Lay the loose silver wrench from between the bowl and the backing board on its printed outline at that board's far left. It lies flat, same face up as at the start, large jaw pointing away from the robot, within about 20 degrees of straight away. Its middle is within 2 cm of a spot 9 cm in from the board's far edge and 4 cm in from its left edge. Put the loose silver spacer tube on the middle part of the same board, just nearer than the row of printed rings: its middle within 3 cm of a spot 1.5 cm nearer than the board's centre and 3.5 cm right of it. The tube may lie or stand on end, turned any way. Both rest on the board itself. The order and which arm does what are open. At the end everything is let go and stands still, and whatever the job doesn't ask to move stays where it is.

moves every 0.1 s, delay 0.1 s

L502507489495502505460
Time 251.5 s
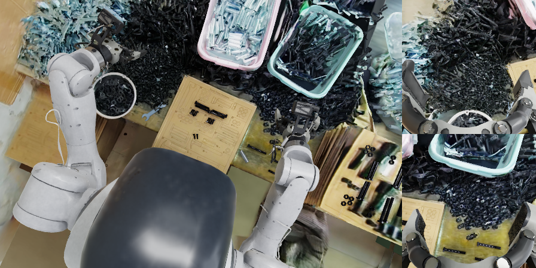C585 R574747288519560578597500477121e539739171 L440740346550558565579500439121e408735234

L503514478491504510460
L505517472491505511460
L505519470491504510460e473495490
L504518472493503508461e467494491
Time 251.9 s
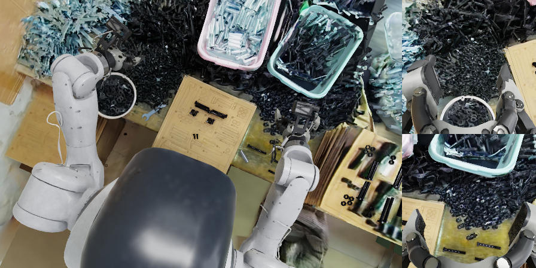C585 R574747288519560578597500477121e539739171 L442746336544572554576501435064e405735232

L503521471493504509475
L504523470492504509491
L505522471492504508500e476492495
L504522472493503508500e470490498
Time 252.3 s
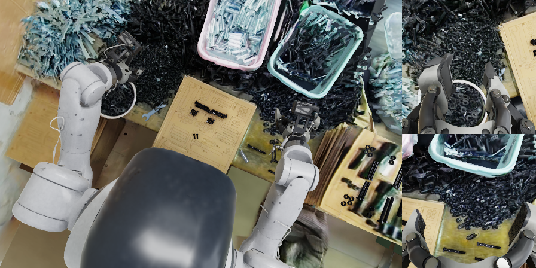C585 R574747288519560578597500477121e539739171 L443754325538581544573502432039e397733229

L503525471493504510500
L504525472492504509500
L504525474492504508500e481492505
L503527475492504508500e477489509
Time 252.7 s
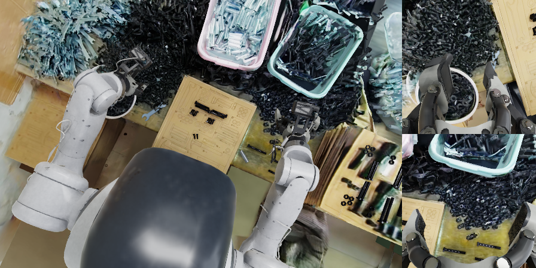C585 R574747288519560578597500477121e539739171 L445763316530589535570504429039e391731228

L502528475492504509500
L503529476492504509500
L503530478492504509500e490494514
L503529480492503508500e487492518
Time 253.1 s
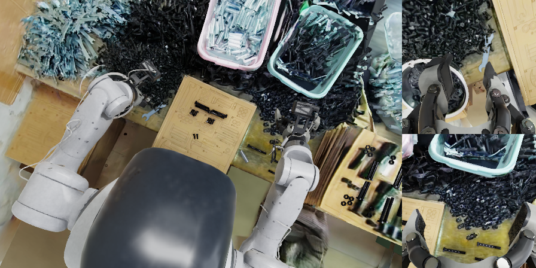C585 R574747288519560578597500477121e539739171 L446776305520596521566503425039e386728231

L501530483493504509500
L502530485493504508500
L502527487494503507500e499497517
L502519491495502505500e494494519
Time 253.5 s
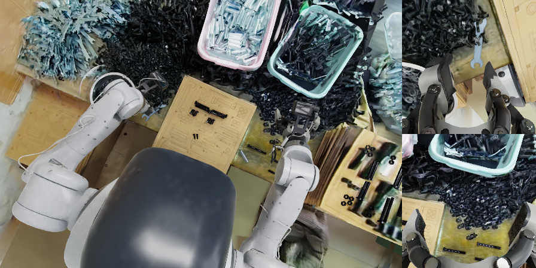C585 R574747288519560578597500477121e539739171 L447786299511599512563503422039e384727236

L500515495496502505500
L500514497497502504500
L501513496497502503500e498495517
L501510497497501503500e496492520
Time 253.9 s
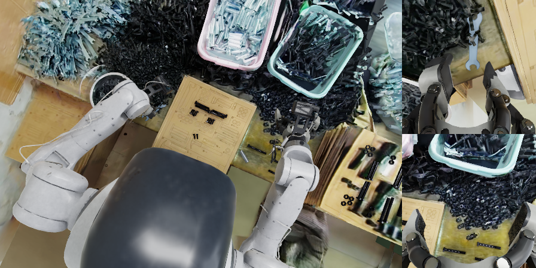C585 R574747288519560578597500477121e539739171 L447793296505600505561501420039e384726243

L498507500498501504500
L500506499498501503500
L500507498498501502500e498494514
L501507498498501502500e496492517
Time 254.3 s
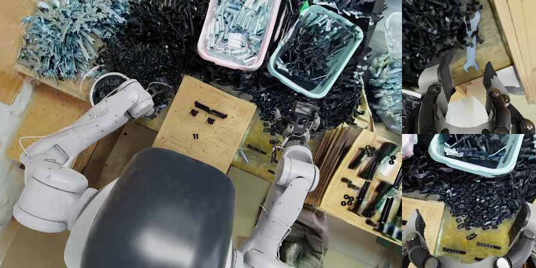C585 R574747288519560578597500477121e539739171 L447795295501600502560501420039e384725247

L498507500499502503500
L500504500
Le499497504
Le498497504
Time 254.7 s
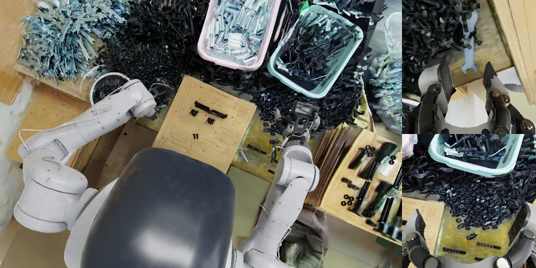C585 R574747288519560578597500477121e539739171 L447798295499600501559501419039e383723251

hold
hold
hold
L499503501
L499505500
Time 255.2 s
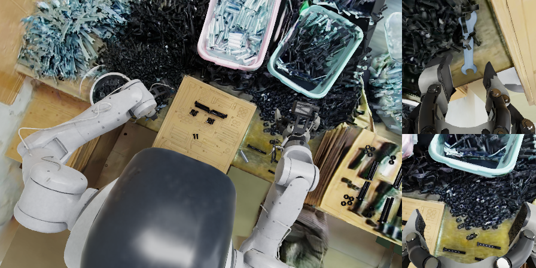C585 R574747288519560578597500477121e539739171 L447798295499600501558501419039e383722252

L499505499
L499505499e494491512
L499507499e493489514
L497505502
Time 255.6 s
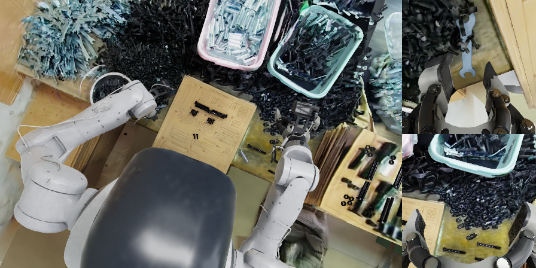C585 R574747288519560578597500477121e539739171 L447800295500600501559501419039e382721254

L499505500499500500500
L500506500
L500505500e497493509
L501505499e497492511
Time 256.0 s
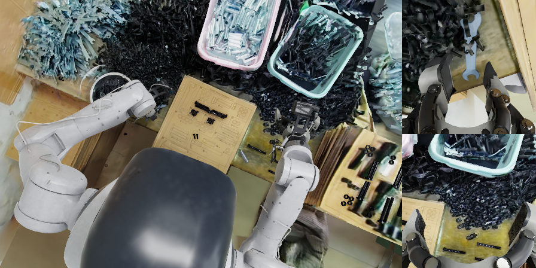C585 R574747288519560578597500477121e539739171 L447802295500600500559500419039e381719256

L498506501
L499506500
L500504500
L502503499
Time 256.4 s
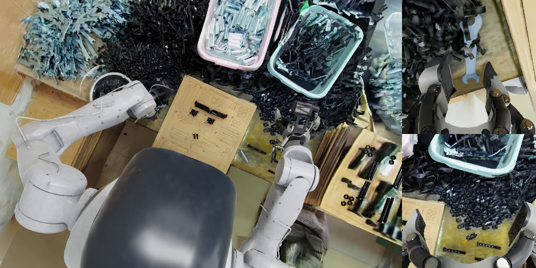C585 R574747288519560578597500477121e539739171 L446804295499600500559500419039e381718258

L502503499e498494508
L501503499e498493510
L498503500
L500500500
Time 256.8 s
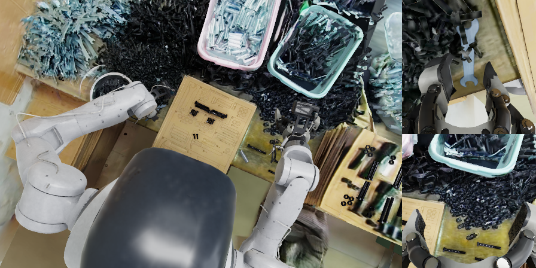C585 R574747288519560578597500477121e539739171 L447805295500600500558500419039e381717261

hold
hold
hold
L500501500
L500502500
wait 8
L500501499500500500461
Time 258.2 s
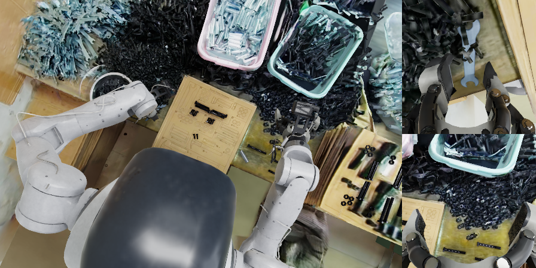C585 R574747288519560578597500477121e539739171 L447805295499600500559500419039e381717261

L500502499500500500461
L500500498499500499474
L499500498500500499477
L499500499500500500478
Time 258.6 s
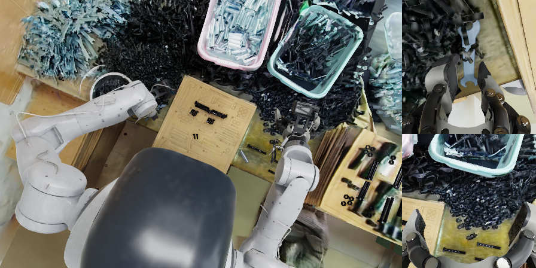C585 R574747288519560578597500477121e539739171 L447805295500600500559500419023e381716261

L499500499500500500478
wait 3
L500495500
L500489500
L502486501500508500490
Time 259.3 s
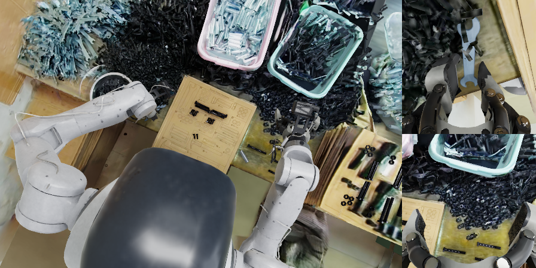C585 R574747288519560578597500477121e539739171 L446803295500600500559500419023e380715262

L503487502500517500490
L506488504500520500490e501487518
L508488505501520500490e503487520
L510489507501520500490
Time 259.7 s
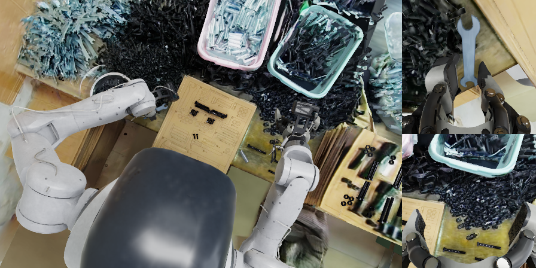C585 R574747288519560578597500477121e539739171 L448798296500600500536500407023e380713266

L511492506501520500490
L511494506501520500490
L512494505500520500490
L512495506500519500490e510492516
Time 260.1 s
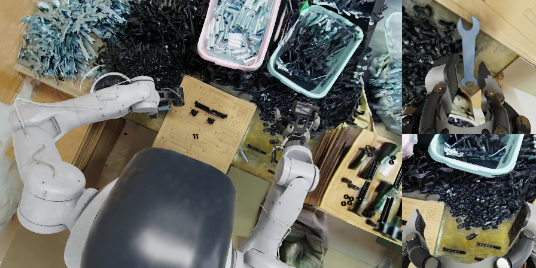C585 R574747288519560578597500477121e539739171 L452796297500600500510500401023e382710270

L512496507501519500490e511491517
L512496507501520500490
L512496507500520500490
L514497506500520500490
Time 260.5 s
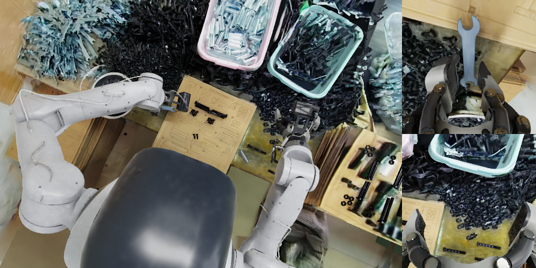C585 R574747288519560578597500477121e539739171 L456795299500600500482500402023e386708275

L513498506501520500490
L514498505500520500490
L514498506500519500490e513490515
L514498507501519499490e513487517
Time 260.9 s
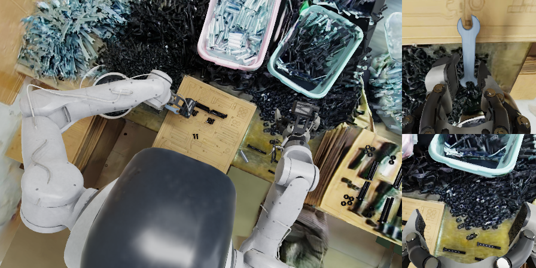C585 R574747288519560578597500477121e539739171 L461794301500600499454499411023e390707279

L512498508501520500490
L512498506500520500490
L514499506500520500490
L513499506501520500490e517480519
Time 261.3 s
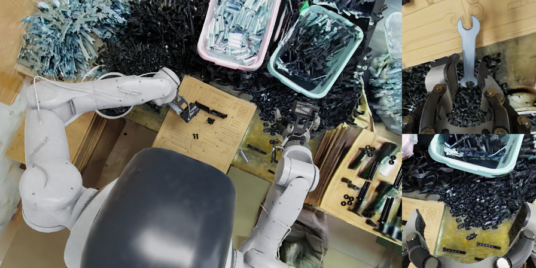C585 R574747288519560578597500477121e539739171 L466794303500600500431500428023e395703284

L513499506501520500490e521466527
L510498510502521501490
L510499510502520501490
L511500508501520501490
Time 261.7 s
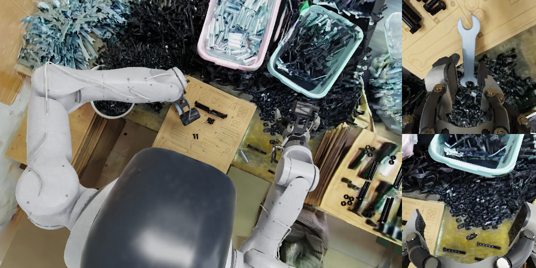C585 R574747288519560578597500477121e539739171 L472794305501600500412500453023e404693292

L511500508501521501490e526476513
L510500508501521501490
L510501508501520500490
L511502507501520500490
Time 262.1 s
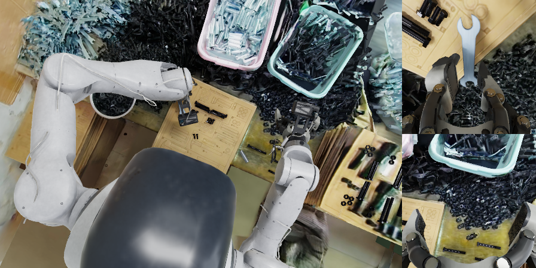C585 R574747288519560578597500477121e539739171 L476795307501600499402501481023e414685297

L511502507501520501490e533476506
L511502507501520501490e536475505
L509502511502521501490
L508505509502520501490
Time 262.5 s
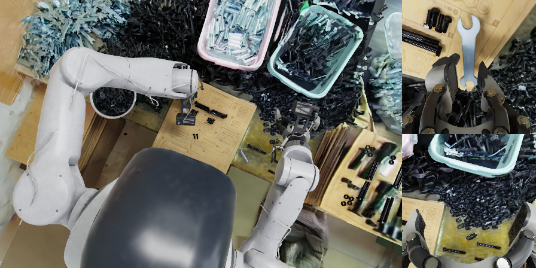C585 R574747288519560578597500477121e539739171 L481796308501600499400501507023e423679298

L508506507501520501490
L505503504501512501490
L502504505501511501490
L503506503501515500490
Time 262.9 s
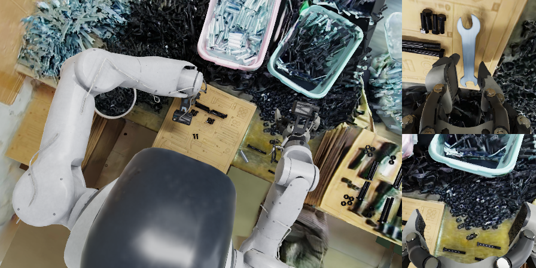C585 R574747288519560578597500477121e539739171 L483798310500600499405501531023e431677298

L502505502501512500490
L500504502500505500490
L500505502
L500507501
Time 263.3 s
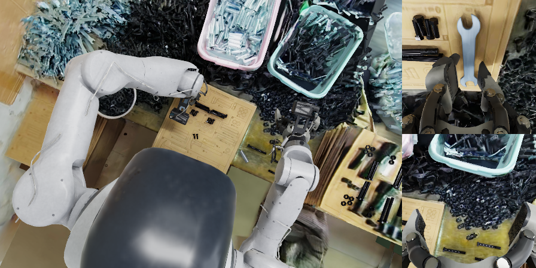C585 R574747288519560578597500477121e539739171 L484800311501600500409501541023e433677297

L501507499
L501504499
hold
hold
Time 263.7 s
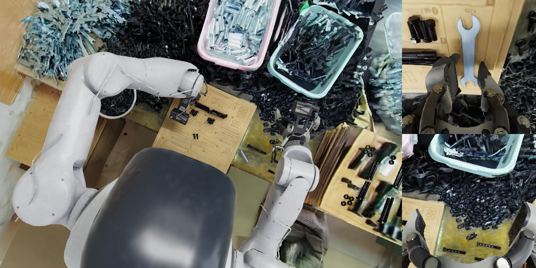C585 R574747288519560578597500477121e539739171 L484802311501600500409501541023e434678297

hold
R494505493494495499460 L500500500501500501514
R487510486488491498460 L500500500501500501511
R482512481487489498460 L501500500500500500509
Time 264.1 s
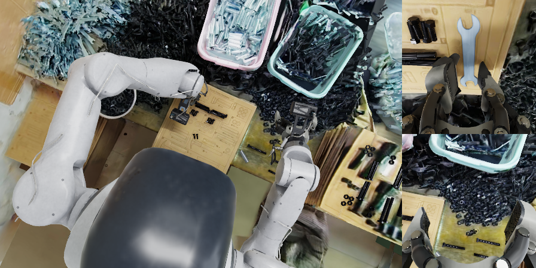C585 R572750285515566573598497483091e540739170 L484802311500600500409500541032e434678297

R479514479487489498460
R486512484491493498460
R485513484492493498471e516494487 L499493500
R481518479489491499487e521492485 L498486500
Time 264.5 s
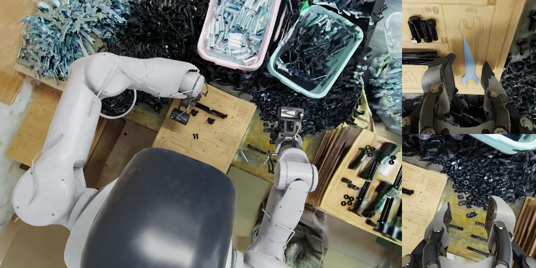C585 R565754278508576565600494495040e545738167 L484802310500600500409500541032e434677297

R484515482490492498500 L499486502
R485515483491493498500 L497480504
R481519480489491498500 L494472504
R485517483491493499500e521491492 L496475505
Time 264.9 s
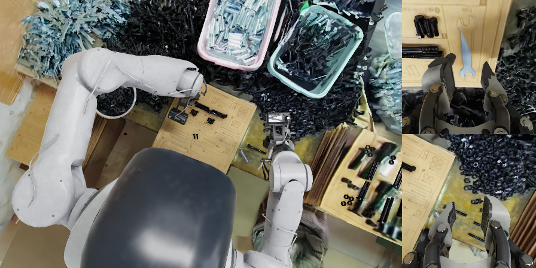C585 R560760271504583555599491506037e550736164 L482796311499600500409500541032e432673298

R486516485492493499500e526489493 L491475507
R487519482490491497500 L484472507
R486519483490492498500 L482472511
R485521484489492499500e521491502 L479474511
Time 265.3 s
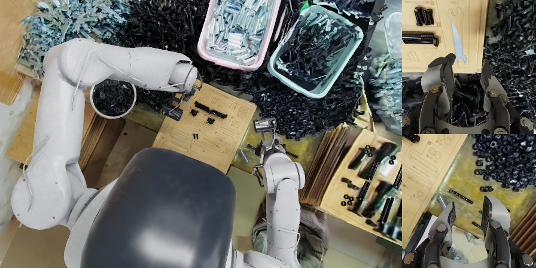C585 R553768264500591543598491519037e558732162 L477784313500600500409500541032e425663300

R484524482488491499500e526489504 L476474512
R491519485491492497500 L481480511
R490521486491492498500 L486484508
R488526485488491498500e526488514 L486485506
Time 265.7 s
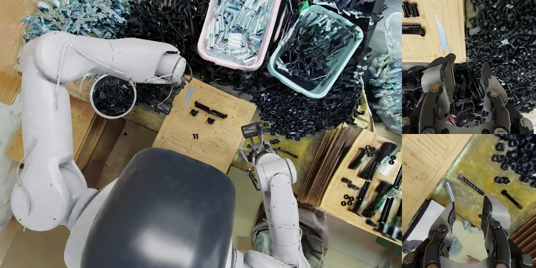C585 R548776258498595531595493529037e564730163 L470777316500600500409500541032e418656300

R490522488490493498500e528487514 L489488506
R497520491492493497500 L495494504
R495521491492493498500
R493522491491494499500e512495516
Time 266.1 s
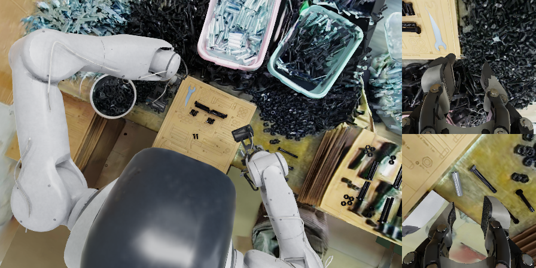C585 R544785253498598518592495540037e570727168 L467774318500600500409500541032e415653299

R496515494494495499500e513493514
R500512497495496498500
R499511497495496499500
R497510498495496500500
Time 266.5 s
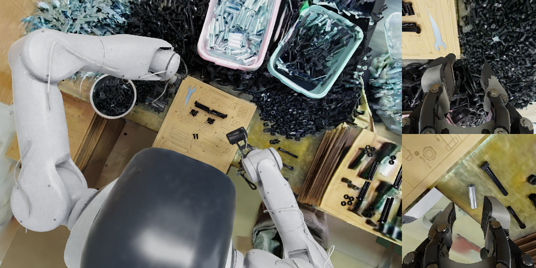C585 R542791251498600509589498546037e574725173 L467773318500600500409500541032e415653299

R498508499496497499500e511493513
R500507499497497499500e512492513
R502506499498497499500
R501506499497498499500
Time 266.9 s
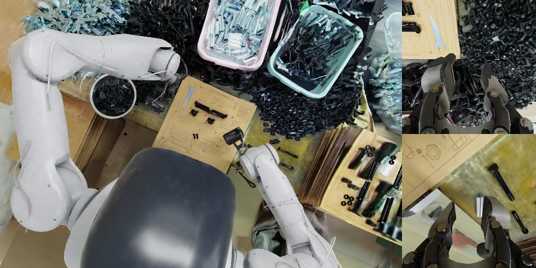C585 R541795250498600503586500550037e576724178 L467773318500600500409500541032e415653299

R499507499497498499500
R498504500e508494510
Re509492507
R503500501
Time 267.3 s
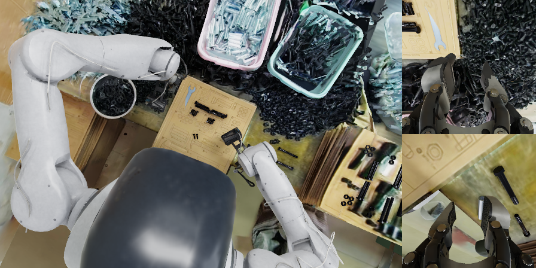C585 R540796249499600500586501552037e577723181 L467773318500600500409500541032e415653299

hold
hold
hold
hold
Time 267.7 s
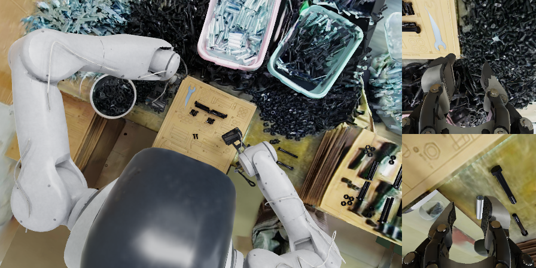C585 R541796249499600500585501552037e578722181 L467773318500600500409500541032e415653299

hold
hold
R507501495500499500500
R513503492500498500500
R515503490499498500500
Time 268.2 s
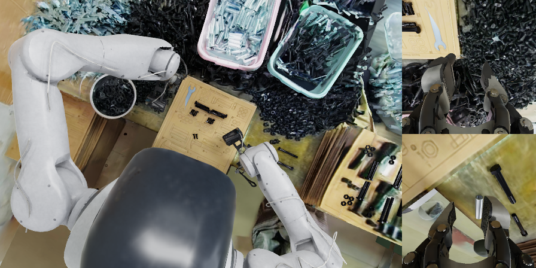C585 R542797249499600501585501553037e579721181 L467773318500600500409500541032e415653299

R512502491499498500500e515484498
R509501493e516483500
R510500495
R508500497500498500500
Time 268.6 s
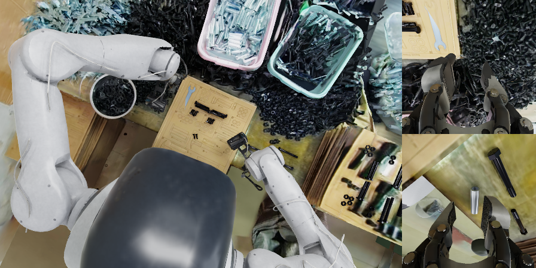C585 R547798245499600500584501554037e584716179 L467773318500600500409500541032e415653299

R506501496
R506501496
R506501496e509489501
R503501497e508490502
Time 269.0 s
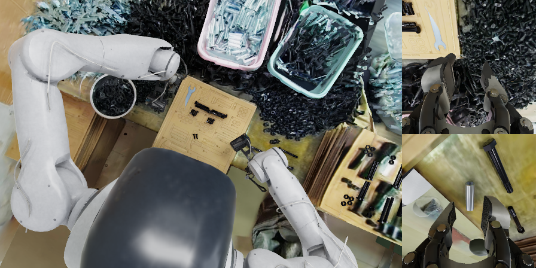C585 R549799244498600499583502556037e586714178 L467773318500600500409500541032e415653299

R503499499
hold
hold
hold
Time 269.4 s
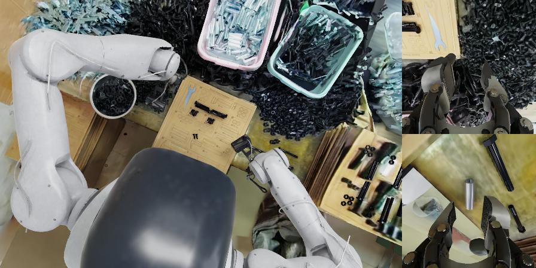C585 R550799244499600500583501556037e587712179 L467773318500600500409500541032e415653299

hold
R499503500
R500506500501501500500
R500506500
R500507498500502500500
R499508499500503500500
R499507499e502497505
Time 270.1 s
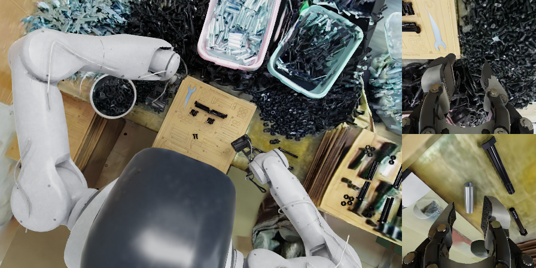C585 R550800244499600501584501554037e587712179 L467773318500600500409500541032e415653299

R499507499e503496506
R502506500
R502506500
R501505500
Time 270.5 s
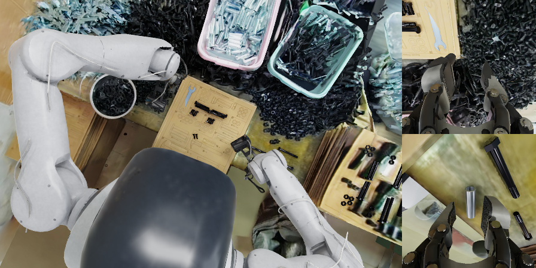C585 R550803244499600501585501553037e587712180 L467773318500600500409500541032e415653299

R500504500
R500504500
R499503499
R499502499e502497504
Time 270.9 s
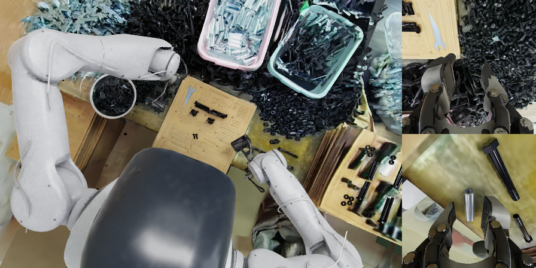C585 R550804244499600501585501553037e587712180 L467773318500600500409500541032e415653299

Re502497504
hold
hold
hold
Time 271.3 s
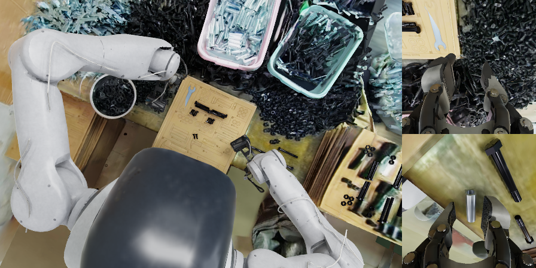C585 R549804244498600501585501553037e587712181 L467773318500600500409500541032e415653299

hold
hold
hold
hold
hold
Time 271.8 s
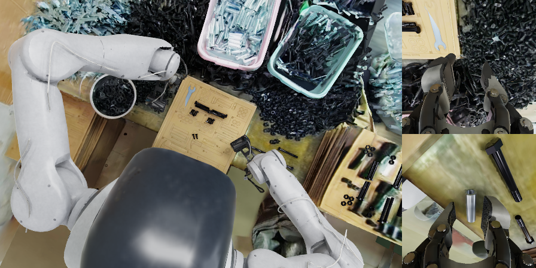C585 R549805244499600501585501553037e587712181 L467773318500600500409500541032e415653299

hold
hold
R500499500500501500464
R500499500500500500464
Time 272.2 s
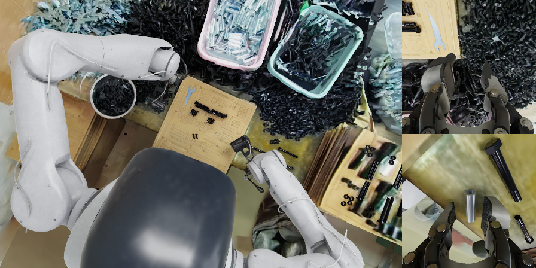C585 R550805244499600501585501553024e588712181 L467773318500600500409500541032e415653299

R500499500500500500476
R500499500500500500488
R500500500500500500488
R500500500500500500488
R496490502
R493481503
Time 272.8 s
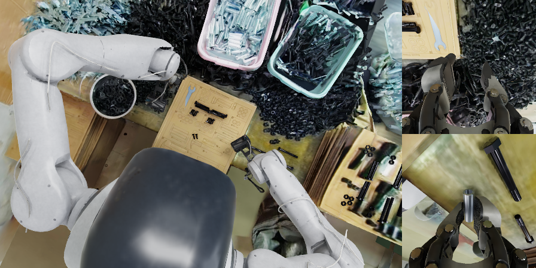C585 R549804243499600500585501553013e587712182 L467773318500600500409500541032e415653299

R480475512
R471475517
R462482521
R463489521e490508532
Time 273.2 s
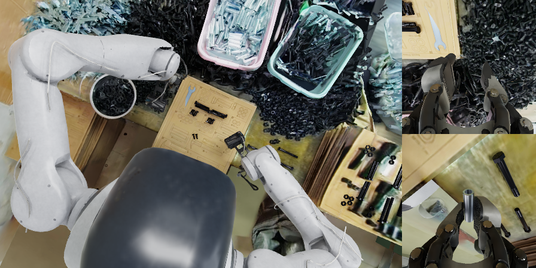C585 R542796247499600500585501552013e586713186 L467773318500600500409500541032e415653299

R464493518e490505534
R479495512
R477498513
R472500514
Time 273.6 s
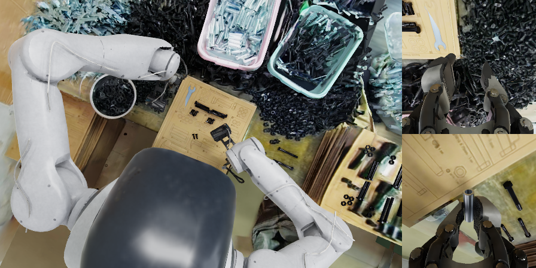C585 R530793253499600501585501552013e582715197 L467773318500600500409500541032e415653299

R464500517e484502536
R476500512e493494530
R479502513
R474506515
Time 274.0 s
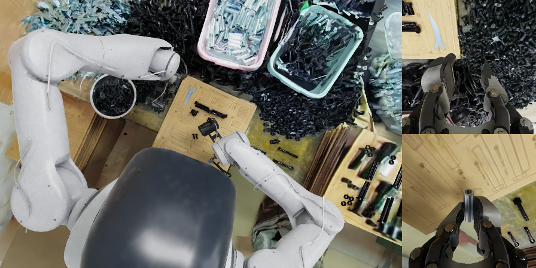C585 R519793258498600500585501552013e577717207 L467773318500600500409500541032e415653299

R469507515
R476505511e487495526
R483508508e492491524
R490510509
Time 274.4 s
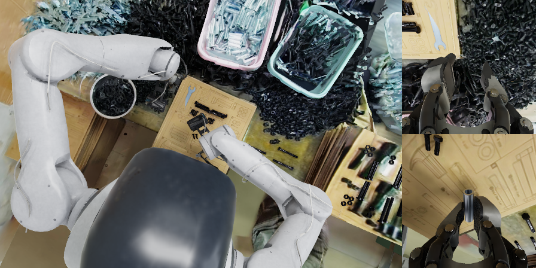C585 R509795262498600500585502552013e571718215 L467773318500600500409500541032e415653299

R491510506
R491509504
R492508503e495494512
R494507502e497491514
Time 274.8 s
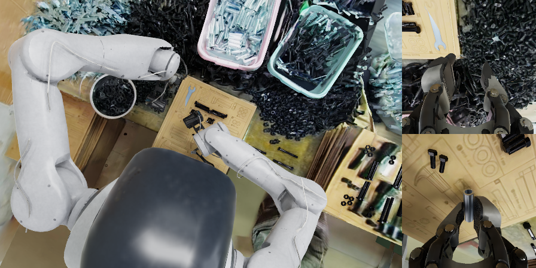C585 R506799264498600500585501552013e568717219 L467773318500600500409500541032e415653299

R499504504
R500505503
R499507500
R499508499e499496506
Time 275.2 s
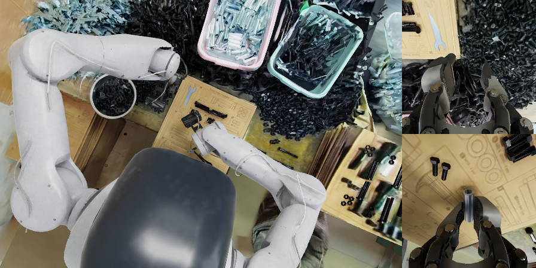C585 R505801265499600501585501552013e567715223 L467773318500600500409500541032e415653299

R499506498e500494507
R502502502
R501500502
hold
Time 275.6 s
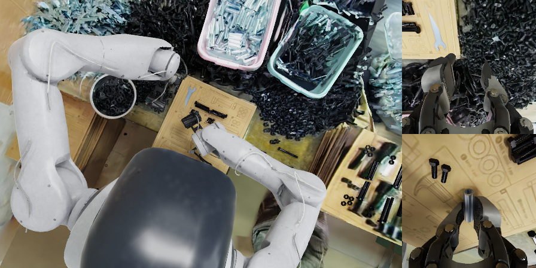C585 R505802265499600500585501553013e567714224 L467773318500600500409500541032e415653299

hold
hold
R500501501500500500526
R500500500500500500526
R500500500500500500521
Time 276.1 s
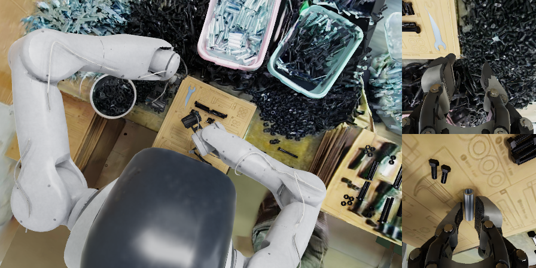C585 R505803265499600501585501553033e567714224 L467773318500600500409500541032e415653299

R500500500500500500505
hold
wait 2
R502489499
R503477499
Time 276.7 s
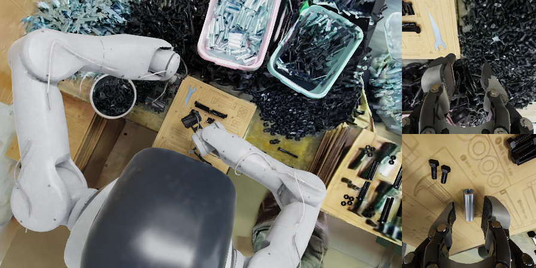C585 R505802265499600500585501553037e567713224 L467773318500600500409500541032e415653299

R510463499
R517456499
R526452497e531464498
R531450495e534459495
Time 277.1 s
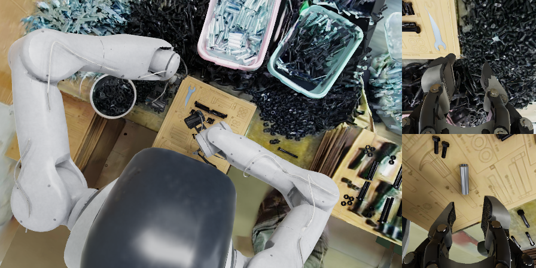C585 R510786262498600499585502552037e576705223 L467773318500600500409500541032e415653299

R535453497
R534458495
R521475498
R508491501e507488498
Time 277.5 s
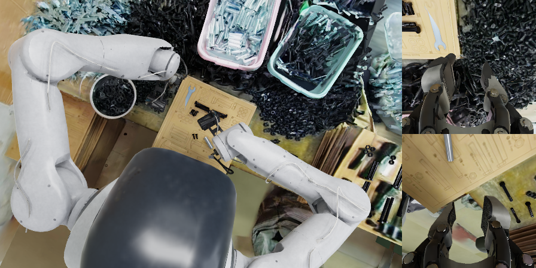C585 R521771261499600500585501553037e585694220 L467773318500600500409500541032e415653299

Re501493503
hold
hold
hold
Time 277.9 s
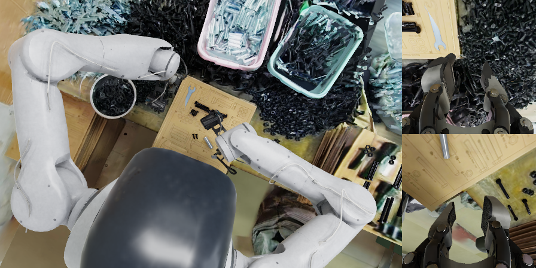C585 R522770261499600501585501552037e587692219 L467773318500600500409500541032e415653299

hold
hold
hold
hold
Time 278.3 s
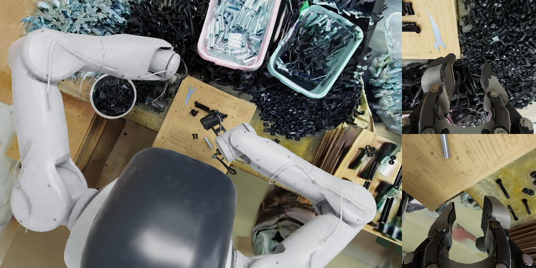C585 R522770261499600501585501553037e587692219 L467773318500600500409500541032e415653299

hold
hold
hold
hold
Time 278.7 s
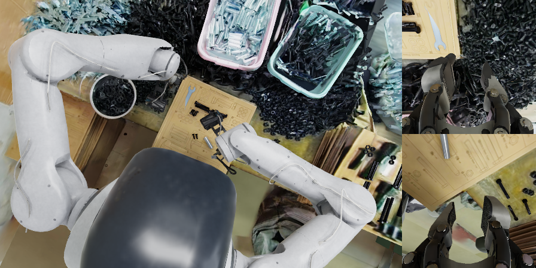C585 R522770261499600501585501553037e587692219 L467773318500600500409500541032e415653299

hold
hold
hold
hold
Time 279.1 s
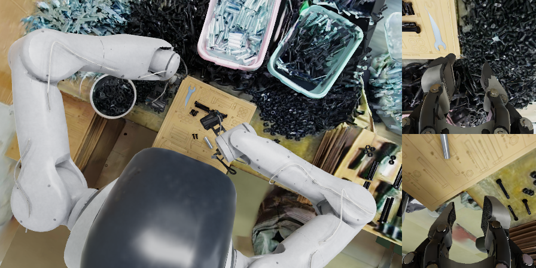C585 R522770261499600501585501553037e587692219 L467773318500600500409500541032e415653299

done
